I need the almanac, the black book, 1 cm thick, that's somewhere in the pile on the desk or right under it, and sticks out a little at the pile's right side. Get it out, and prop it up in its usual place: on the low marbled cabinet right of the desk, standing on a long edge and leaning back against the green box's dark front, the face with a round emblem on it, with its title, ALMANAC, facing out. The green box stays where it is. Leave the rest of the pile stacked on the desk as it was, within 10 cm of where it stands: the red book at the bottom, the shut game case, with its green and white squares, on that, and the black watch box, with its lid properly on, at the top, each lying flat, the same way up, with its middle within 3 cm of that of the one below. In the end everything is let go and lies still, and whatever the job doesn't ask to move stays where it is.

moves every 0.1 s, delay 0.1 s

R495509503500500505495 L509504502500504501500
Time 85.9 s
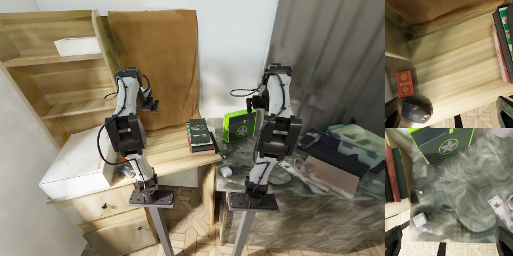C535 R575600420503589546600501492098 L436600429501589546600502496098

R491518506501500510495 L519508505500507503500
R485528510501499516489 L530513508500511504500
R480531510503500521492 L534514509501513506500
R481523508503500520500 L527511506501510505500
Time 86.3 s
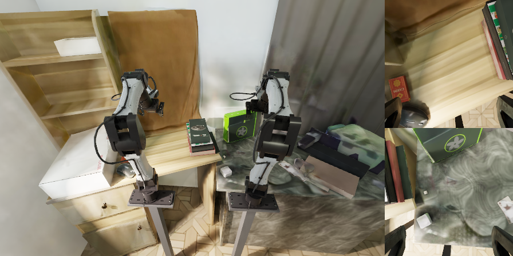C535 R573608423495589545599510493088 L444604431504589545599503484098

R479522507503500521491 L527511506502510505500
R478523510504500522491 L529511508502511506500
R480522507503501520500 L527511507501510505500
R479522507502501522492 L528512508501510506500
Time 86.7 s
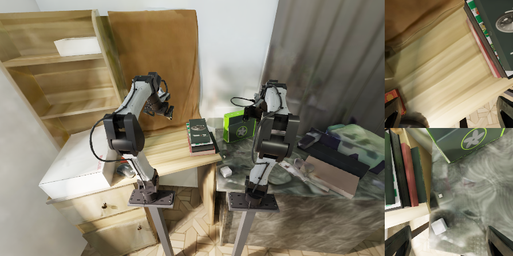C535 R568618426478586547596528494078 L455608433507589545595508469098

R479523509503501523492 L531516510501512506500
R481521508502501521500 L528516509500511506500
R479523508501500522491 L528516509500511506500
R479526510502500524491 L531516511501512507500
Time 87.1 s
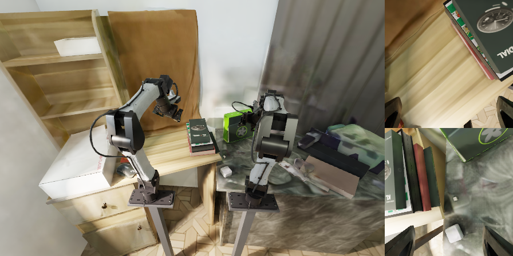C535 R563627429463579549589545495069 L465612436509589544589512457098

R481525508500500522500 L528514509501512506500
R480526506499500523492 L528516509500512507500
R480525509501500524492 L531516510501513507500
R481523506499500522500 L529514510501513506500
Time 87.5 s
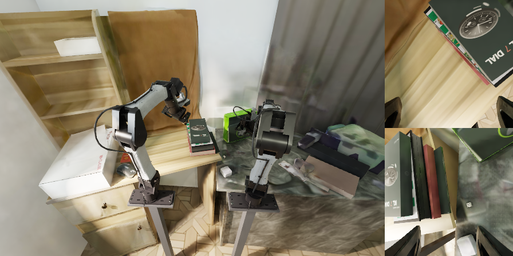C535 R558636433449570551580560497057 L476617438511590543582517445098

R480525505498500524491 L530514510501513506500
R480525508499500525491 L532512511502514506500
R480523505498500523500 L531509511503513505500
R478525503497499524492 L533507513504514505500
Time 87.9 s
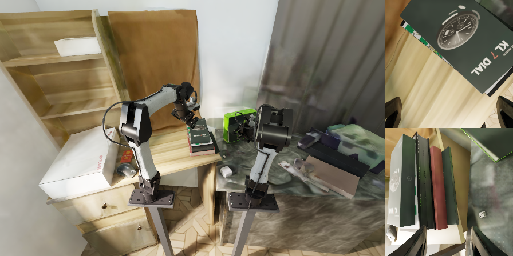C535 R554646437437558553567574499047 L486624440511591539572520433098

R478524505498499525492 L535505515505515505500
R479523502496498524500 L533503514504513504500
R477523499494497524494 L534506513503514505500
R478521501496497523494 L537506515504515505500
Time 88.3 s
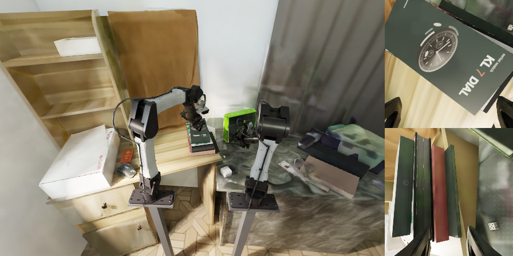C535 R550656441428544554552585501038 L497629443512592537560523423098

R480518499495497521500 L534504514504514504500
R481518495492498520500 L534506514504514504500
R483514497493498518500 L537506515504515504500
R485513496492498516500 L535505513504514503500
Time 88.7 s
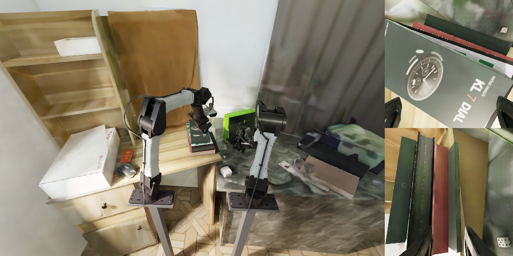C535 R546662444422530555539592505034 L507633446513592536546526415098

R487513495491497515500 L533506512504513503500
R488511496493497513500 L529504511504512503500
R489511496494497512500 L528502512504511502500
R489510495493497511500 L525502510503510502500
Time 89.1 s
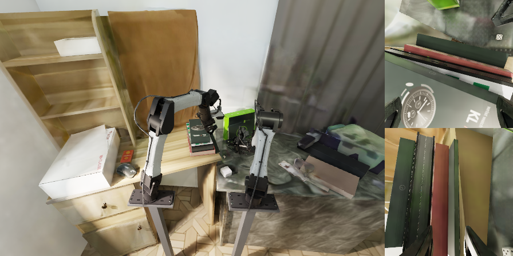C535 R544666445419522554529596505034 L517637448514593534534528410098

R491508494493498509500 L519501508503508502500
R491507495494498508500 L516500506502506501500
R491507496495498508500 L514500505502505501500
R491509496495497508500 L513500506502505501500
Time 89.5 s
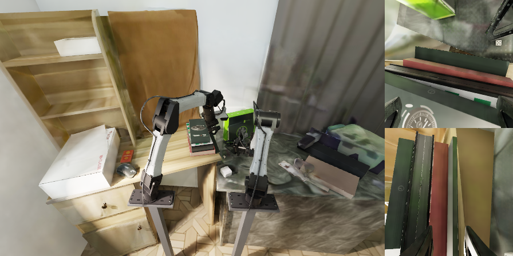C535 R542668445418518554523597504034 L522639450515593534526530408098

R492510495494497508500 L513500505502505501500
R492508496495498507500 L513500504502505501500
R493507498496498506500 L513500504502505501500
R493506498495498506500 L511499504501504501500
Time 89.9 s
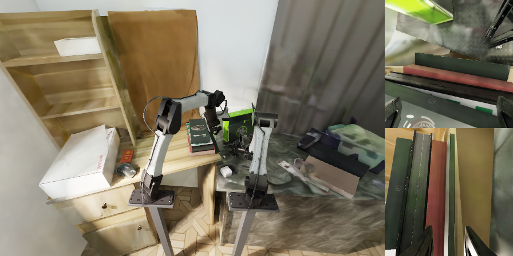C535 R541670445417514554519598504034 L525640451516593534522530407098

R495505497495498505500 L508499503
R496502498497498503500 L506498503
R496500499498497502500 L506497502
R496500499499497501500 L506497502
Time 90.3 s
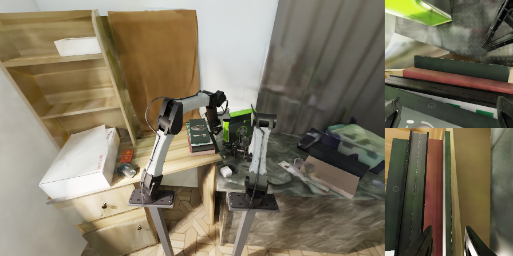C535 R540672445416513553515599500034 L526640451515593533520530407098

R497499499 L506497502
R497498500 L505498502
R497497501502498501500 L505498502
R497496501502498501500 L504498502
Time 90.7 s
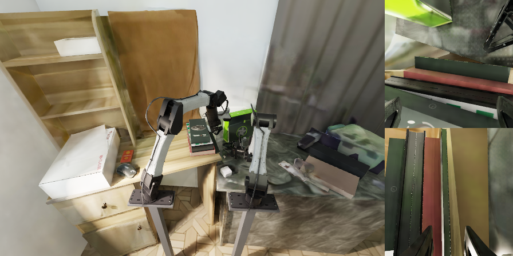C535 R540672444416514553515599498034 L526640451515593534520530407098

R497498500 L504498502
R497500500 L504498502
R497500500 L503499502
R497500500 L503499502
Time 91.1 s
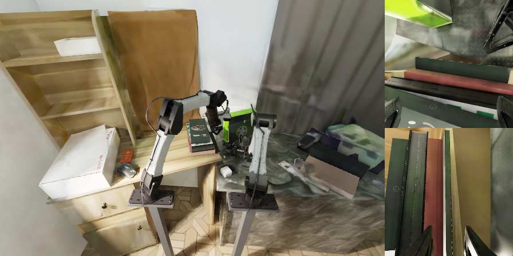C535 R540672445416513553515599499034 L526640452516593534520531407098

R497500500 L503499501
R497500500 L503499501
R497499500 L503499501
R498498501 L503499501
L503499501
L503499502
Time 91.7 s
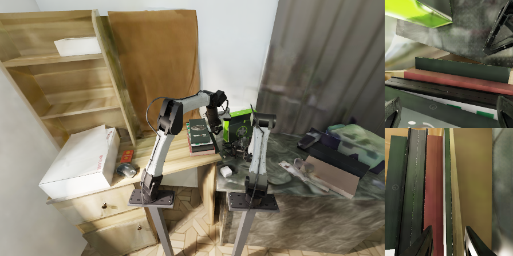C535 R539672444415512552514599499034 L526640452516593534519531407098

L503499502
L503499502
L503499501
L503498501
L502499501
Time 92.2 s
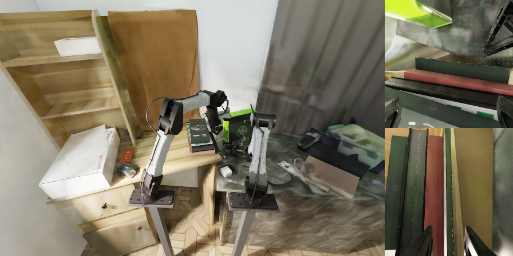C535 R539672445415512552514599499034 L526640452516593534519531407098

L502499501
L502499501
L502499501
R495501503 L503510500498500503500
R489502506501501499500 L505521499494500506500
R484504509500502499494 L506534497490500510500
R484506511498504500494 L507540497488500512500
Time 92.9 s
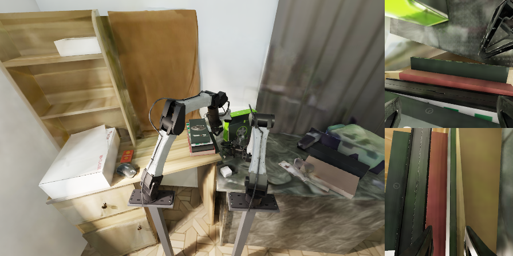C535 R536671445414511550514599503033 L527644451511595529517527405098

R491506511497505500500 L507530499492499508500
R494506512496506500500 L506525501494499506500
R496505512497505499500 L502520501494498506500
R497505511498505499500 L502515502496498504500
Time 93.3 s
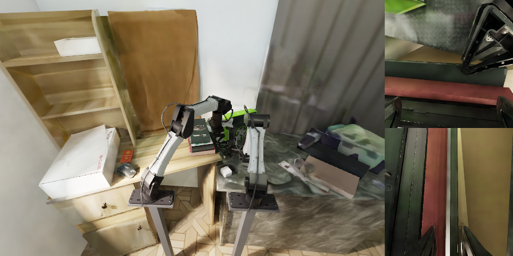C535 R531671447414511550514599502029 L528655449499599517513517402098

R497505509498504499500 L501517501496498504500
R498506508498504500500 L499515500496498504500
R497505508498504500500 L500514501497498503500
R498505507498504500500 L500513501497498503500
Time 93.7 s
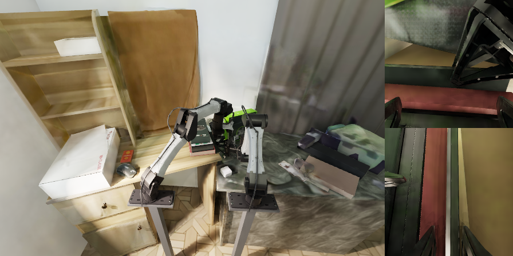C535 R529672449414511550514599502029 L528660450494599511513512402098

R500504506498504499500 L499510501498498502500
R500503507499504499500 L499509501499498501500
R499503508499504499500 L498508501499498501500
R497504508499503499500 L496510499497498503500
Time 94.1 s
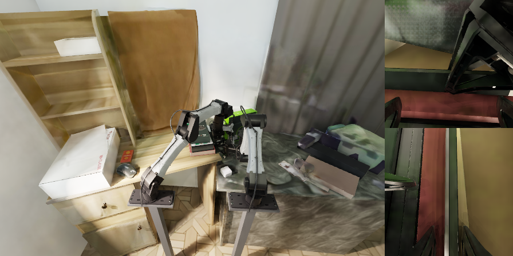C535 R528672450414511550514599501029 L528663449492599509512510401098

R497504508499503499500 L496513499497498503500
R499505506498504499500 L498511501498498502500
R501505505498504500500 L499505502
R502505503498503500500 L499502502
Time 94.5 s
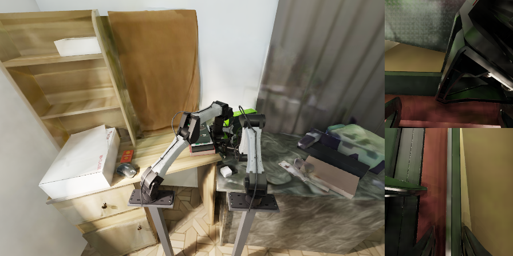C535 R526672451415511551514599502029 L527666449489599506512508401098

R502505503498503500500 L500501502
R502503503499503499500 L499502501
R502503503 L499502502
R502503502 L499502502
R502503502 L498502501
R502503502 L499502501
R502503502 L498502501
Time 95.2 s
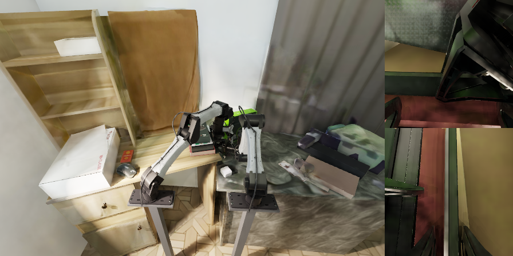C535 R526673451415512551514599501029 L527665449489599506512508401098

R502503502 L498502500
R502503502 L498502501
R502502501 L498502501
R501502500 L499502501
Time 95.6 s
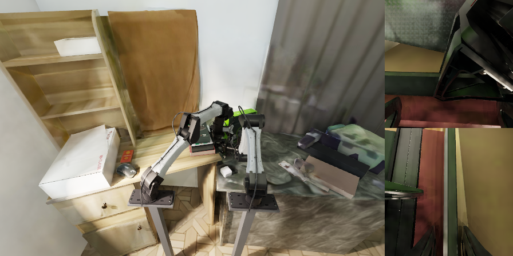C535 R526673452416512552515599501029 L527665449489599506512508401098

L499502501
R500502499 L498502501
R500502499 L498502501
R500502499 L498503501
R501502499 L498502500
R501502499 L497502500
R500502499 L498502501
R501502499 L499502501
R501502499 L499503501
R500502499 L499502501
R500502499 L498502501
R500502499499500500472 L498502501
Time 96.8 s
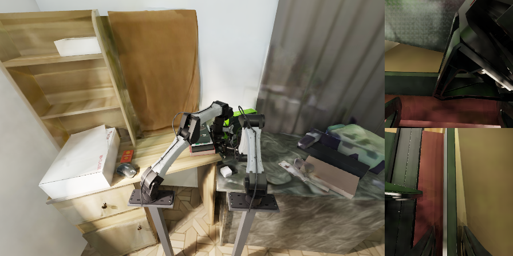C535 R527673452416512553515599501029 L527665449489599506512508401098

R500502499499500500472 L498503501
R500501499499500500490 L497503500
R500501499500499500490 L498502500
R500501499500499500490 L498502500
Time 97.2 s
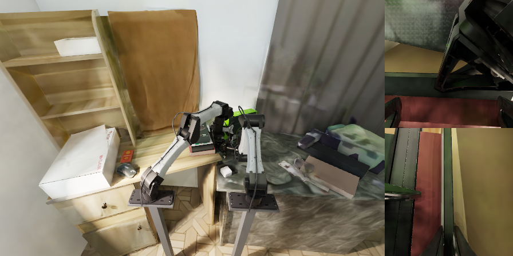C535 R527673452416512553515599500011 L527665449489599506512508401098

R505498498 L492504499499497502500
R510495498500499501490 L486505499499496503500
R514492498500498501490 L480506496498496504500
R517490497500497502490 L479497497500496503500
R523487497501496501490 L473494497500495505500
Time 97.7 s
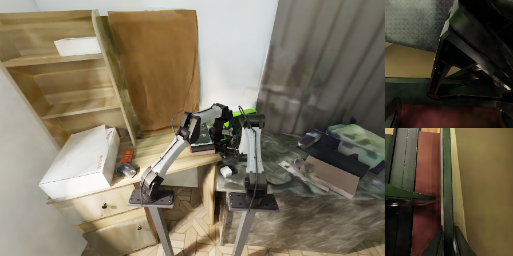C535 R527673452416513552514599499011 L526669448488599504513506401098

R527487497502496501490 L468497497499495507500
R531486498503497501490 L463499497497494508500
R533488499502498501491 L459502498497493508500
R529490500 L463503501498493507500
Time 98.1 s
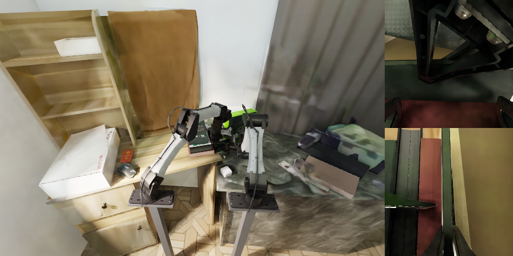C535 R530671452412512546513599499010 L524667445488599503513505401098

R529490501503501499491 L462504502498493507500
R529492502503502499491 L464504502498493507500
R531492502503503499492 L466502501498493507500
R528494502503504499492 L471499503499493505500
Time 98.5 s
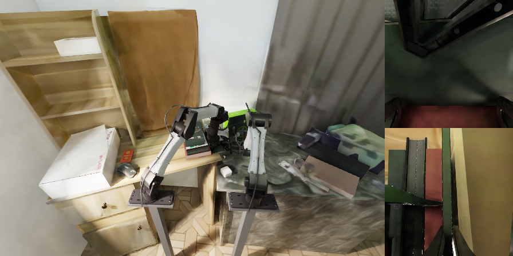C535 R533670451410511542512599500009 L518669443485599500515502401098

R526493504503504499492 L473498503500494505500
R526493504502504499492 L473498502500494505500
R527493505502504499492 L472497502499493505500
R526492505503504499492 L471497502499493504500
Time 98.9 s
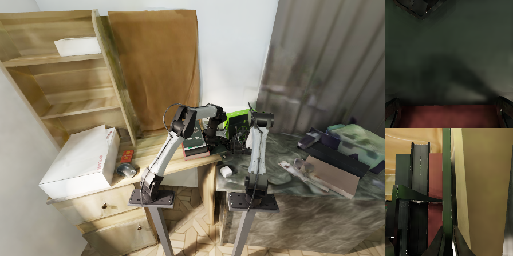C535 R536670450409511540512599500009 L515669443483599498516501401098

R524492506503504498492 L471497502499493504500
R520492506502505498492 L473497503500493504500
R518492507503506498492 L478496503500494504500
R516493506502506498492 L480496503501494504500
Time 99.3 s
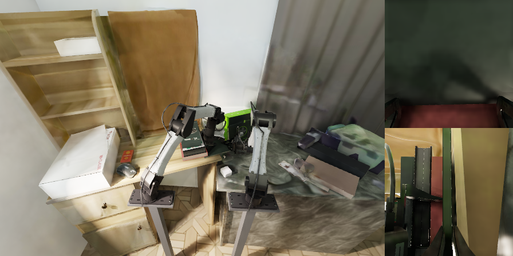C535 R539670450408510539511599500009 L513669442483598497517500402098

R516493506502506499492 L481496504501494503500
R516493506502506498492 L481496503501494503500
R516494506501506499492 L481496503501494503500
R516495506501506499492 L481496503500494504500
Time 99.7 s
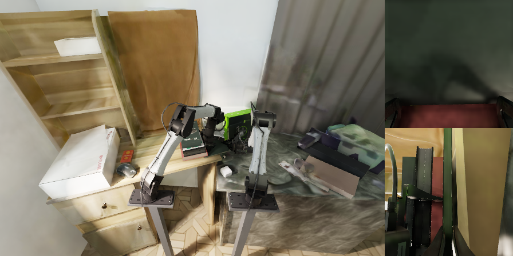C535 R539669450408510539511599501009 L513669442483598497518500402098

R516495506500506499492 L481496503500494504500
R516495505500506499492 L481496504501494503500
R516495506501506499492 L481496504501494503500
R516495506501506499492 L481496503500494504500
R516495505500506499492 L481496503500494504500
R516495505500506499492 L481496503500494504500
R516495506501506499492 L481496503500494504500
R516495506501506499492 L481496503500494503500
R516495505500506499492 L481496504501494503500
R516495505500506499492 L481496503500494504500
R516495505501506499492 L481496503500494504500
R516495505501506499492 L481496503501494503500
R516495505500506499492 L481496503500494503500
R516493506501505497492 L490493503501496502500
R516491507502504495492 L498489502501498500500
R515488509503503493492 L502478503503499498500
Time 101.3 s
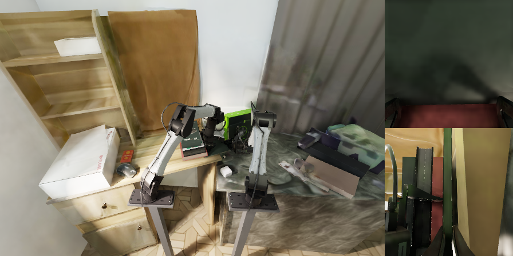C535 R539669450408511539512599501009 L512669442483598497518500402098

R514487509504503493492 L506468504506500495500
R513487509505503493492 L506458504509500493500
R513488509505503493492 L504446504511499492500
R512488509505503493492 L503439504512499491500
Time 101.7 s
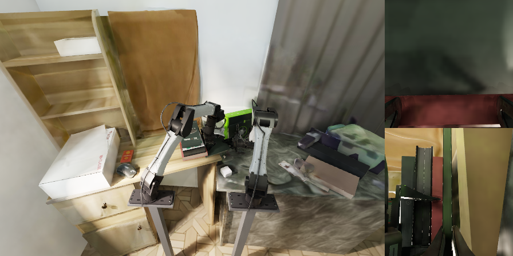C535 R540667451408515537516599502009 L513664443484599499518501402098

R512484508506504489492 L501439503512499491500
R512480507507504486492 L499441503512499491500
R512478507508504484492 L498444502511499491500
R511476507509503482492 L488446500511499492500
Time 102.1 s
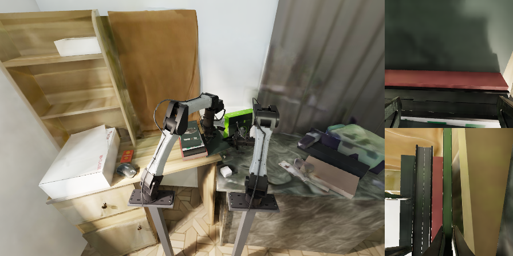C535 R540664451409521537524597503009 L513649443492599508518509402098

R511474507509503480492 L479449498510499492500
R511474507510502480492 L473455494509499494500
R511475505511503479492 L466462495508499494500
R511475504511503479492 L463468496507499495500
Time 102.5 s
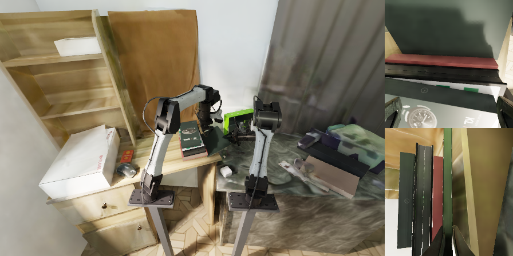C535 R541659450413533537538592506009 L509635441499599516519516403098

R511475502511503479492 L462471495506500496500
R512474500511503478492 L463470494506500495500
R512474498511503478492 L463470493506501495500
R511474497510502479492 L464471493506501495500
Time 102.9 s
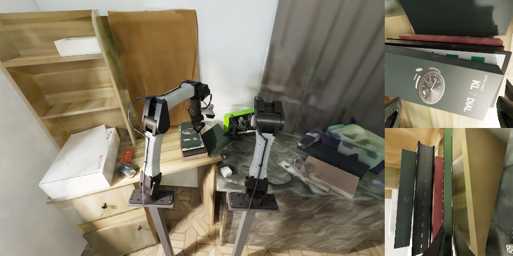C535 R542653449421547540555583511009 L497627440502598522521521404098

R510472490510504477492 L467473492506501495500
R509469483510505476492 L470475491505502494500
R508469473509508475492 L481483493503502495500
R505470466507509477492 L491490495502502496500
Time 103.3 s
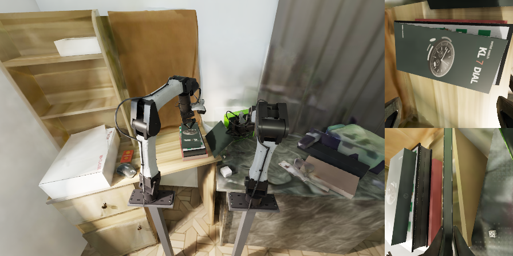C535 R545645444437561547574566513009 L486619439505596528522526406098

R504480475505507484492 L498497495500502497500
R506481476505509485492 L498499495
R507483472503512484492 L498498496
R509481471502516483492 L498498496
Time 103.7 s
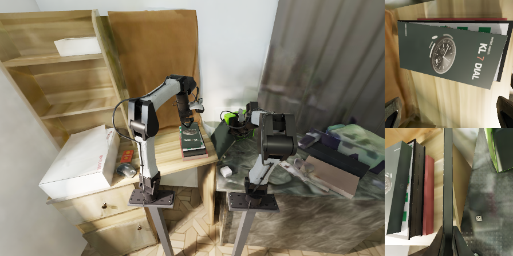C535 R545639435454571554587548510009 L485618439506596528520527406098

R513478479504519483492 L498497496
R520485490502524486492 L498497496
R524492496501527488492 L498497497
R526494501500530490492 L498497497
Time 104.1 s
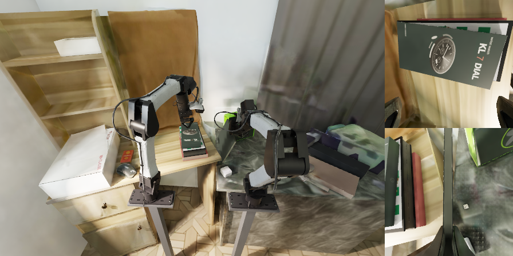C535 R547634428476576560595532498009 L485618439506596528520527406098

R527492503501531491492 L498497497
R528489506502531491492 L498497497
R528486510503531492492 L498497496
R528485515504531493492 L498497497
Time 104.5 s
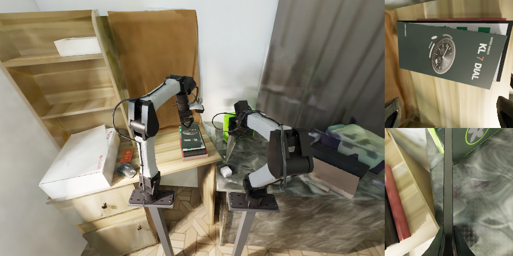C535 R552637427500581559594520472009 L485618439506596528520526406098

R528484520506532493492 L499497498
R529487525506532494492 L499498498
R529490528506532495492 L499498499
R529492531506532496492 L499498499
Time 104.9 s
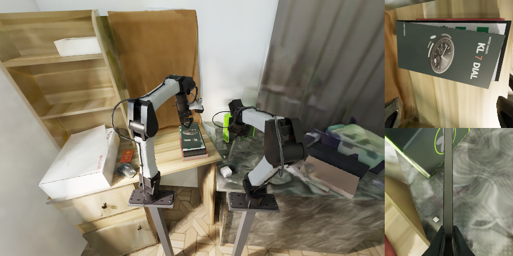C535 R559638432521582553584512448009 L485618438507596528521526406098

R529492533506532497492 L499498499
R530494535507532497492 L499498499
R531495537507532497492 L500497499
R532497537507530496492 L500497499
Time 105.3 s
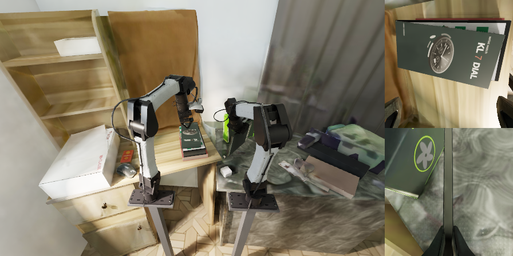C535 R564642442537582543568508427009 L485618438507596527521525406098

R530496535507526496492 L500497499
R527494530507522496492 L500497499
R524492524507519496492 L500497499
R519488517507514497492 L500497499
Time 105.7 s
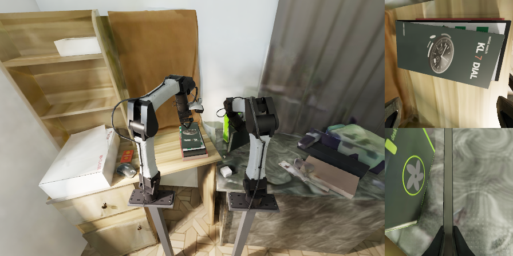C535 R570647451547582533551506414009 L485618438507596527521525406098

R518488514507512497492 L500497499
R517488514506510496492 L499498499
R518490514506510496492
R517491512505509496492
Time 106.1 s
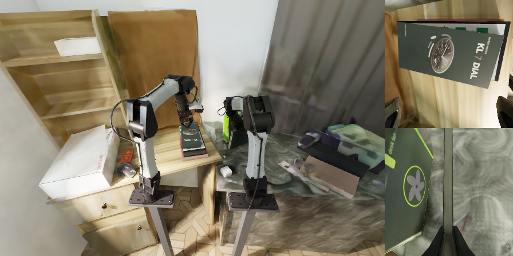C535 R572648455550581531544507410009 L485617438508596528521526406098

R517489511505509496492
R516488512505508496492
R516488512505508496492
R516489511504508496492
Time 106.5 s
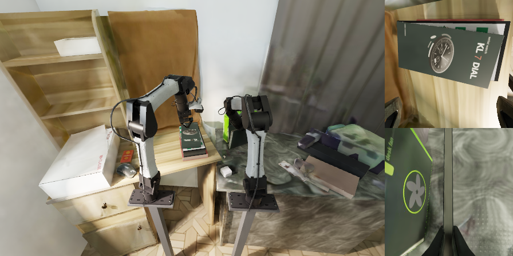C535 R573650458551581529540507408009 L485617438508596528521526406098

R515488508504507496492
R514486506505506496492
R513485504505505496492
R513484504505505496492
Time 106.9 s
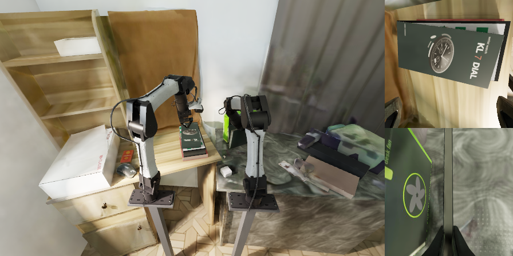C535 R574651459552581527537507407009 L484617438508596528521526406098

R512485504505504496492
R512484504505504496492
R512485504505504496492
R512485504505504496492
R512485504505504496492
R512485504505504496492
R512485504505504496492
R511485504504504497492
R507487504504503498492
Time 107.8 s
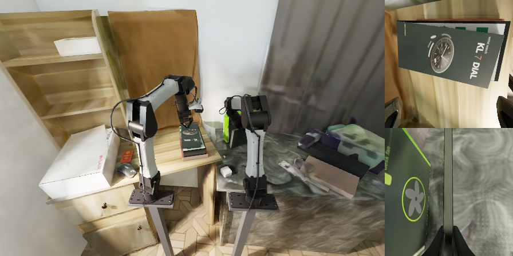C535 R575650459554580527536507407009 L484617438508596528521526406098

R504491502503502499492
R501495500
R501496500
R501496500
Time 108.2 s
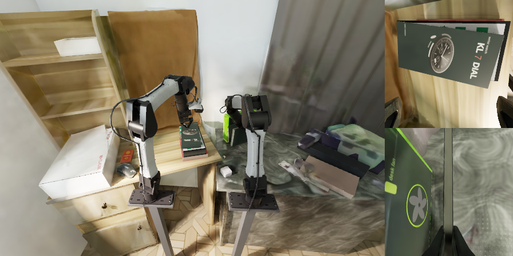C535 R577648460555579528534509406009 L484617438508596528521526406098

R501496500
R501496500
R501496500
R501496500
R501496500
R500496500
R500496500
R500497500
R499498499
R500498499
R500498499 L505502494501499496500
R500498499 L511504488502498491500
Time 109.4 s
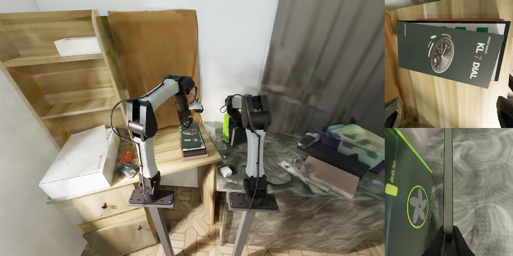C535 R577648461556578528534509406009 L485617438509595529521526406098

R500498499 L518505477503496485500
R500498499 L524506469502494481500
R499498499 L528508463501494478500
R499498499 L529510463500493477500
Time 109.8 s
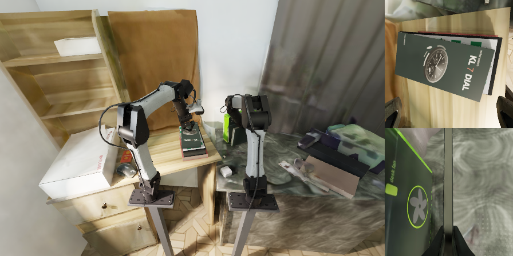C535 R577648461556578528534509406009 L489619432522590536528530409098

R500498499 L529512463500493477500
R500498499 L528513463499493477500
R499498499 L527514463498492477500
R500498499 L526515465498492477500
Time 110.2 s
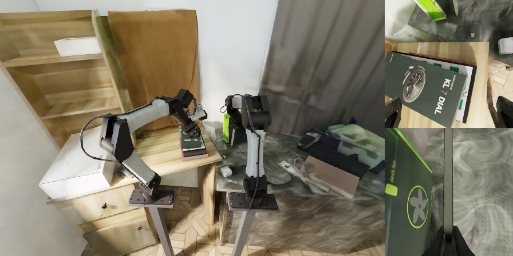C535 R577648461556578528534509406009 L498622421543579544539528412098

R500498499 L526519468498492478500
R499498499 L524523470497491479500
R499498499 L522529475497490480500
R500498499 L520532480498489481500
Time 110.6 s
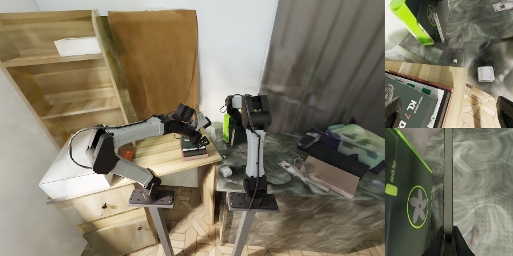C535 R577648461556578528534509406009 L509626410562562548547519414098

R500498499 L510526489497490488500
R500498499 L506526493496490492500
R500498499 L508520496498491491500
R499498499 L509521495499492491500
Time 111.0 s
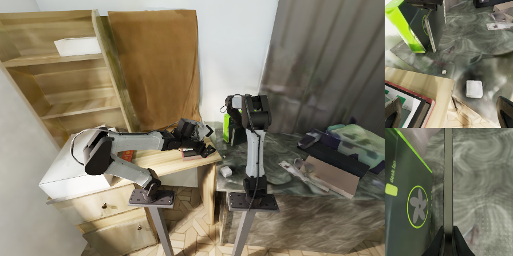C535 R577648461556578528534509406009 L514633405570550551554511416098

R499498499 L506523496498492494500
L503521498498493498500
L502518499498494499500
L503515500499494498500
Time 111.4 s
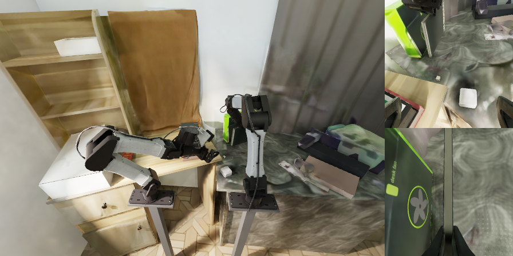C535 R577647461556578528534509406009 L517637403573542554557506418098

L503516499499495498500
L503517499498495499500
L503517499498496499500
L503515499499496499500
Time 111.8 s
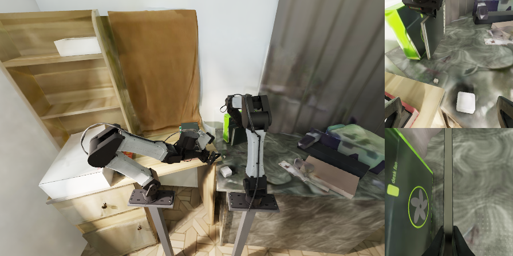C535 R577647460556578528534510406009 L519639403574537556559504420098

L501514499499496501500
L500512500498496502500
L499509501498497502500
L499507501499497501500
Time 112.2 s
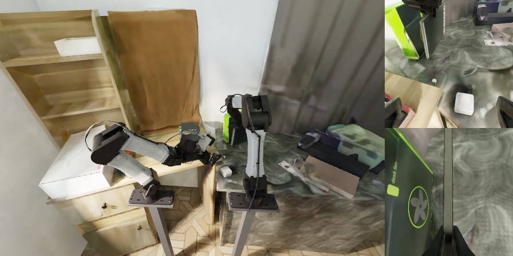C535 R577647460556578528533510406009 L520641402574536557560503420098

L500507501499497502500
L499508501499497502500
L500508501499498502500
L500508500498498502500
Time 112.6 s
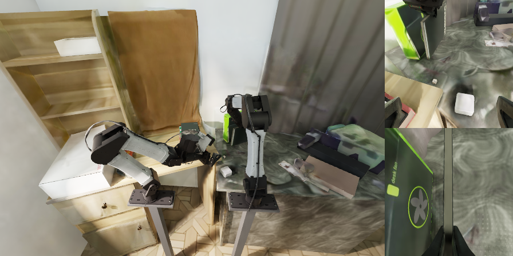C535 R577647460556578528533510406009 L520641402574536558561503421098

L500508500498498502500
L500508500498498502500
L500508500499498502500
L500508500499498502500
L500508500499498503500
L500508500499498503500
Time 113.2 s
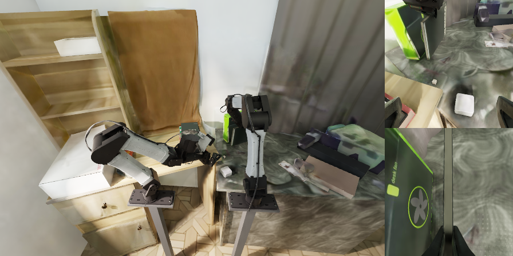C535 R577647460556578528533510406009 L520641402574536558561502421098

L500508500499498503500
L500508501499498503500
L500507501499498502500
L500508500499498503500
L500508500499498503500
L500507500499498502500
L500507501499498502500
L500508501499498503500
L499508500498498503500
L500507501499498502500
L500507501499498502500
L500506501499498502500
L500507501499498502500
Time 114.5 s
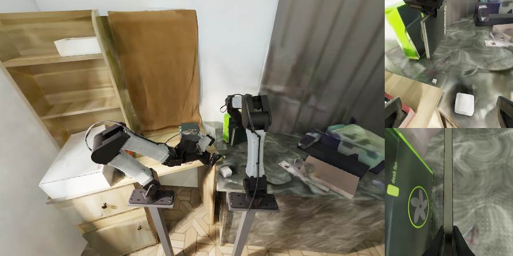C535 R577647460556578528533510406009 L520641402573536558561502421098

L500507501499498502500
R501503501 L500507500499498502500
R501506502499499499492 L500507500499498502500
R500507503 L500507501499498502500
R500509505 L500507501499498502500
R500511506498499499492 L500507501499498502500
R500514505 L500507500499498502500
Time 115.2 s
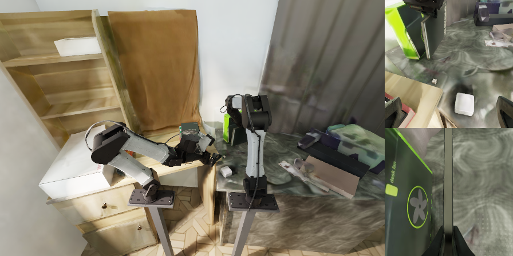C535 R577647460556578528533510406009 L520641402573536558561502421098

R501516505497499499492 L500507500499498502500
R501519505497499499492 L500505500
R500521504497499499492 L500504501
R500523502496499499492 L500505500
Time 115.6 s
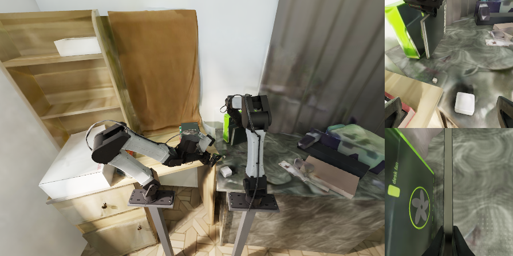C535 R577648461556578529533511406009 L520642402573537558561503421098

R501524501496499499492 L500503500
R501522502496499499492 L500502500
R500522501496499499492 L500502500
R500523502496499499492 L500502500
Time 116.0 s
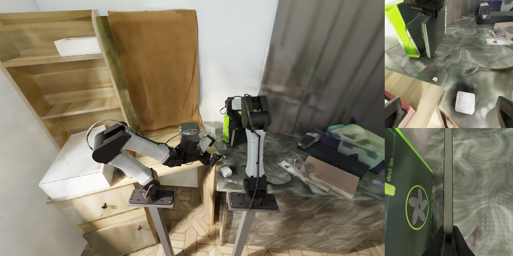C535 R577650461556578529533511406009 L520642402572537558562503421098

R501522501496499499492 L500502500
R501523501496499499492 L500502501
R501523501496499499492
R500522501496499499492
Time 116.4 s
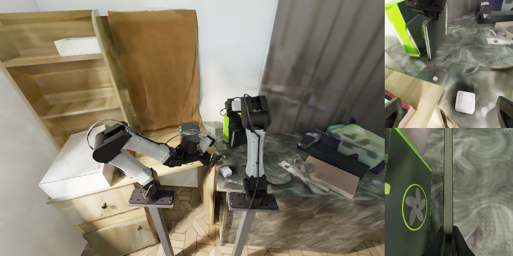C535 R577653461556578529533511406009 L520643402572538558562503422098

R500523501496499499492
R500500500500500500492
R500500500
hold
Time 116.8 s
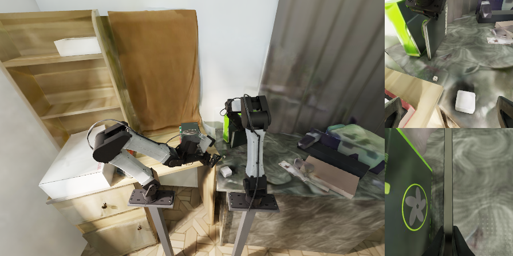C535 R577653461556578529534511406009 L520643402572538558562503422098

hold
R500501501500500500520
R500501501500500500520
R500501501500500500515
R498503501
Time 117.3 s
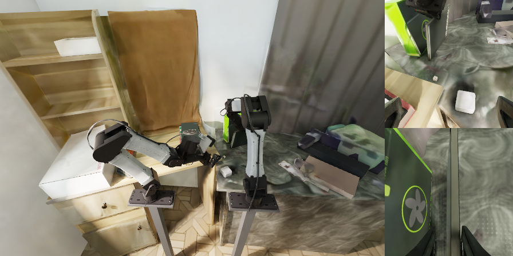C535 R578652461557577529533511406027 L520643402572538558562503422098

R498504501
R497504501
R496504503507499505500
R495504506515499508500
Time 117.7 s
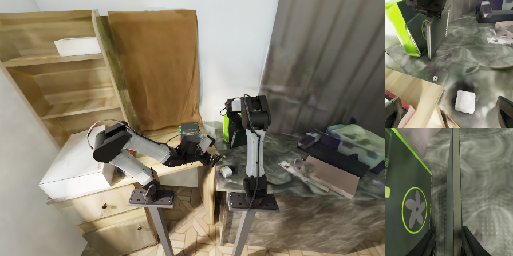C535 R578652461558576530533512406027 L520643402572538558562503422098

R493506508519498510500
R492510509519498512500
R491515510516498512500
R490518511514497512500
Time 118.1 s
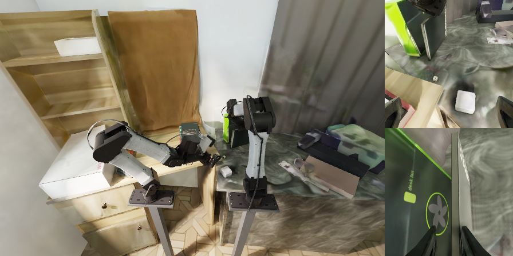C535 R577650465554568549531538413027 L520643402572538558562503422098

R491516509508497510507
R492514506503497508507
R494507505501497506506
R494503504500497505500
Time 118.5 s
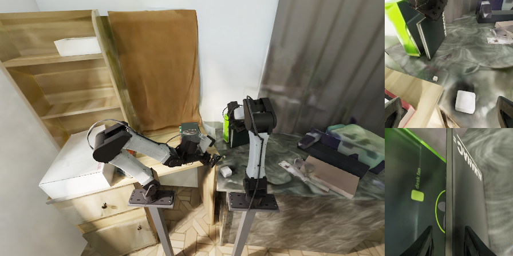C535 R576651468550565557529550418034 L520643402572538558562503422098

R496485500503497506505
R498467496507497507500
R503452485511497507522
R506450474511497507521
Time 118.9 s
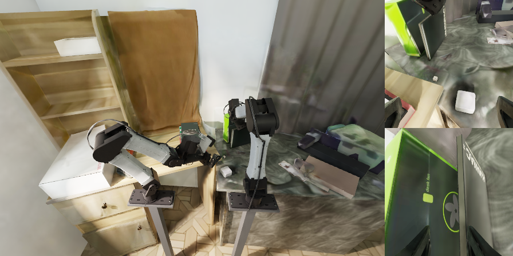C535 R576643467548563561528555421045 L520643402572538558562503422098

R503475479504496506510
R498498492500495505500
R494516501496495504500
R494522502494495504500
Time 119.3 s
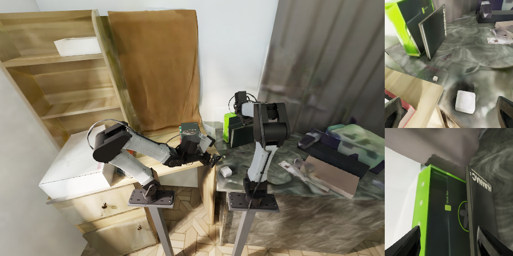C535 R579628460547557567525565428060 L520643402572538558562503422098

R495518503495495503500
R495518503495495503500
R495518503495496503500
R495518503495496503500
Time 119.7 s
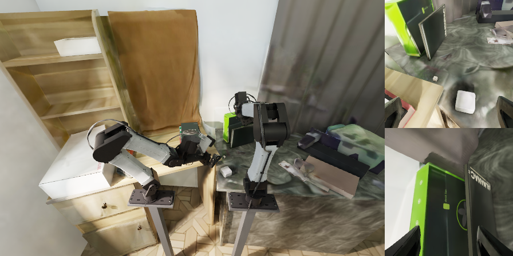C535 R579629460547557567525564428060 L520643402572538558562503422098

R495517503495496503500
R495517503496496503500
R495517503496496503500
R495517503496496503500
R495517503496496503500
R495517504496496503500
R495517503496496503500
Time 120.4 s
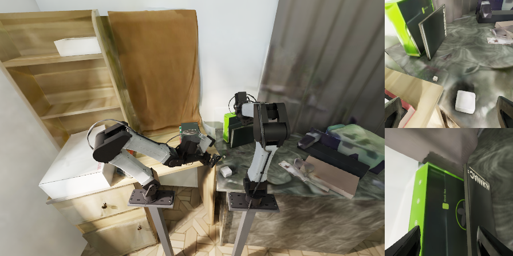C535 R578629460546558567525564427060 L520643402572538558562503422098

R496516503496496502500
R497515503496497502500
R497514503496497502500
R497513503497497502500
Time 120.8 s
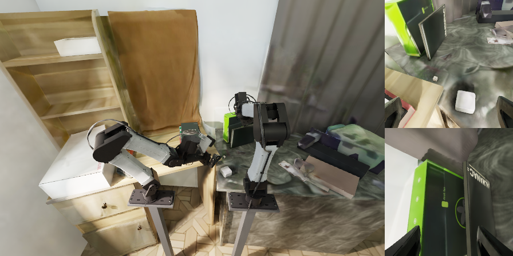C535 R578630460545559567525564427060 L520643402572538558562503422098

R497513503497497502500
R497514503496497502500
R497513503497497501500
R497513503497497501500
R497513503497497501500
R497512504497497502500
R497512504497497502500
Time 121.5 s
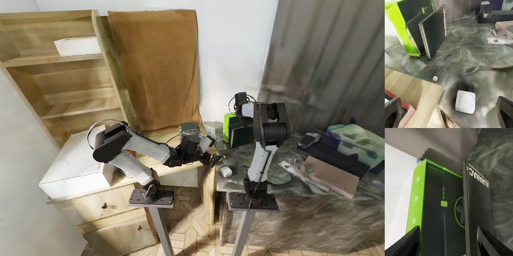C535 R578630460545559567525564427060 L520643402572538558562503422098

R497517506493496503500
R498523508489494505500
R498528513483491508495
R496525520482489510495
R494523524482487511493
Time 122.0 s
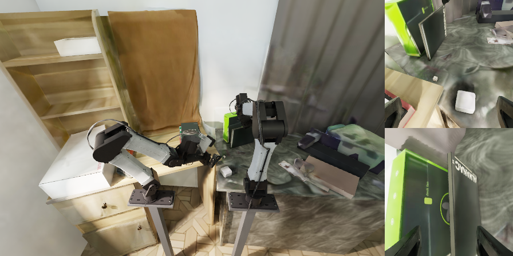C535 R579637459541570558524553419057 L520643402572538558562503422098

R492525524482485512495
R492526521484486511495
R492526519487488510500
R492519516492490507500
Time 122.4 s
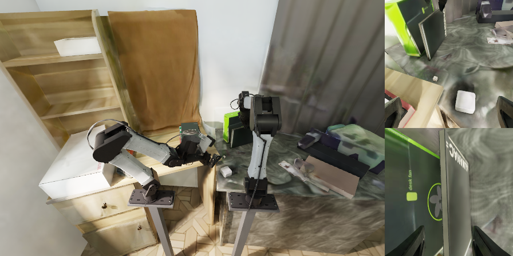C535 R579645463529585545527538411050 L520643402572538558562503422098

R493517513496492505500
R494516511497494503500
R495517510497496503500
R496516510498496503500
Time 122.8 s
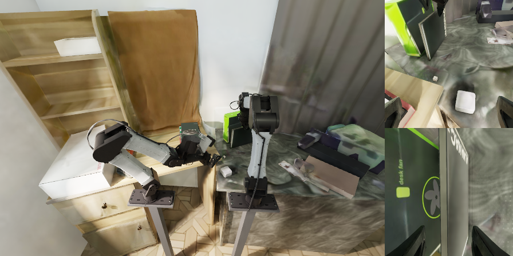C535 R578649464525588541530533410049 L520643402572538558562503422098

R496513510499496502500
R496512510500497502500
R497515509499497502500
R496519507497497502500
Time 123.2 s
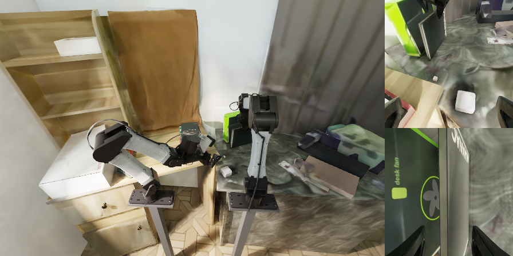C535 R578651465524588541530533411049 L520643402572538558562503422098

R496521506497497502500
R496518505497497502500
R496515505498497502500
R496514504498497502500
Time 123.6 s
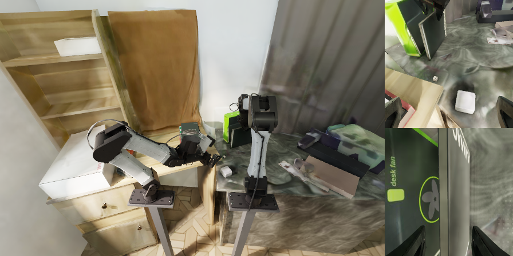C535 R578653466524588540530533410049 L520643402572538558562503422098

R496514503497497502500
R496515503497497502500
R496515503497497502500
R496514503497497502500
R496514503497497502500
R496514503497497502500
R496514503497497502500
R496514503497497502500
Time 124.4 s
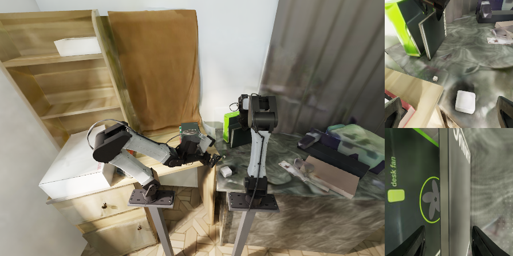C535 R578653466524588540530533410049 L520643402572538558562503422098

R496510503498497502500
R497504503
R498499503
R499498503
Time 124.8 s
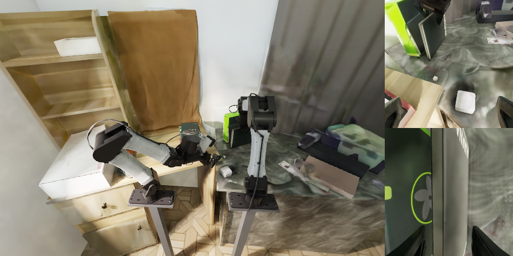C535 R577657466522590538531530410049 L520643402572538558562503422098

R499498503
R499498503
R500498503
R500498503
R500498503
R500498503
R500498503
R500498502
R500498502
R500498502
R500498502
R500497505505501500488
R500495508509502500488
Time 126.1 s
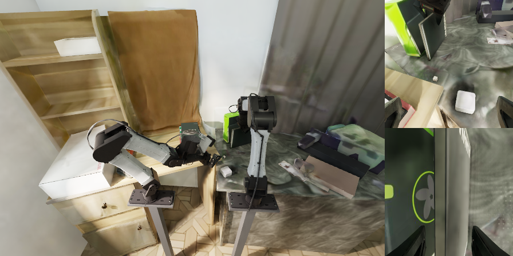C535 R577656467522589540532532411046 L520643402572538558562503422098

R499497504507502500491
R497501497503502501500
R497500497503502501500
R496499498503502502500
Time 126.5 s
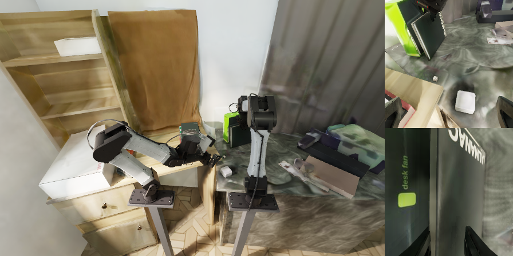C535 R577655472522585548532540414035 L520643402572538558562503422098

R496500496
R497500495
R497499495
R497499495
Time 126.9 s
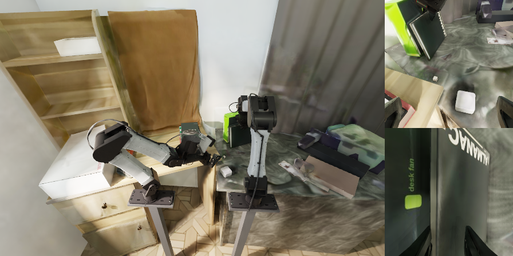C535 R577655473522584549531542415035 L520643402572538558562503422098

R496497496
R496494496
R497490496
R497486496
R497478496501501501504
R498470495503501501500
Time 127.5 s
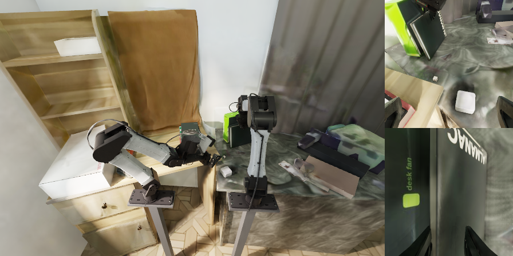C535 R577654472522585547531540414035 L520643402572538558562503422098

R502455487507501502521
R505440479512501503519
R506436476513501504522
R508448470510501504514
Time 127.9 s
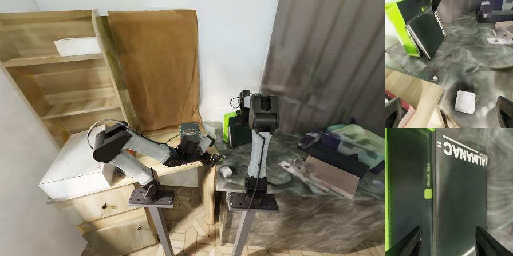C535 R578641470520582554530547417059 L520643402572538558562503422098

R504477476504501503507
R500497482
R498507487497499502500
R498507488497500501500
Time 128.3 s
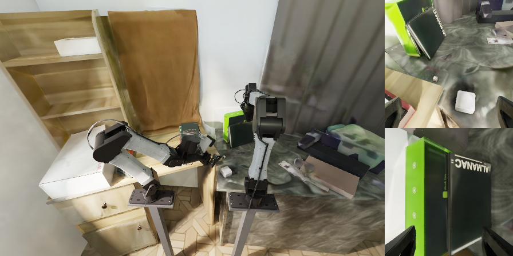C535 R579630466519577560528555421069 L520643402572538558562503422098

R499506489
R499506489
R499506489
R500506489
R500506489
R500502491
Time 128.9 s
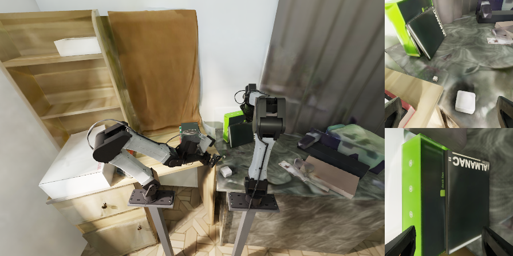C535 R579631465519578559528554420069 L520643402572538558562503422098

R500500492
R500500492
R500500492
R500500492
R500499494
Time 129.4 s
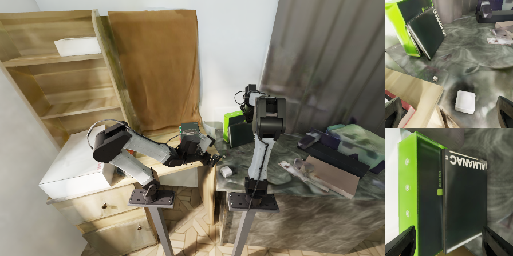C535 R579632464519579559528553420069 L520643402572538558562503422098

R500499495
R500498495
R501498496
R501499497
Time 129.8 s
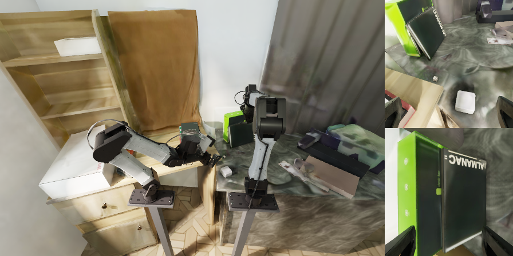C535 R579632464519579558528553420069 L520643402572538558562503422098

R501499497
R501499497
R501499497
R501499497
R501499497
R501499498
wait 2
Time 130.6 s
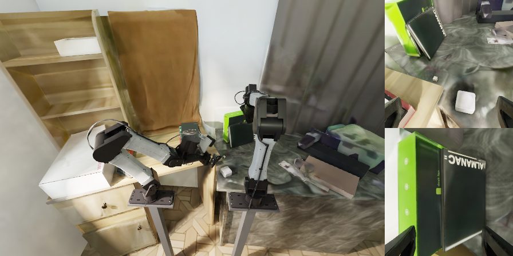C535 R579632463519579559528553420069 L520643402572538558562503422098

hold
hold
hold
hold
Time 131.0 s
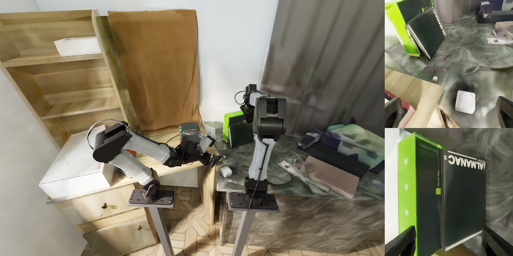C535 R579632463519579558528553420069 L520643402572538558562503422098

hold
hold
hold
hold
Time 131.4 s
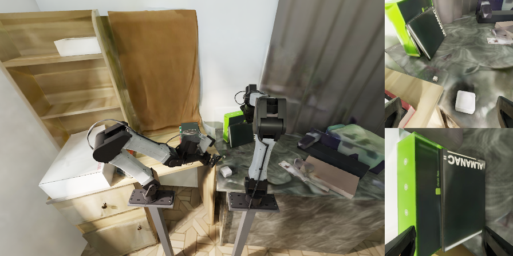C535 R579632463519579558528553420069 L520643402572538558562503422098

hold
hold
hold
hold
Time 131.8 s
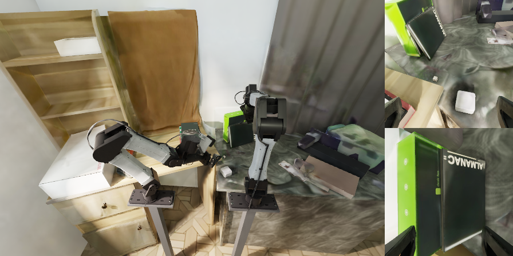C535 R579632463519579558528553420069 L520643402572538558562503422098

done
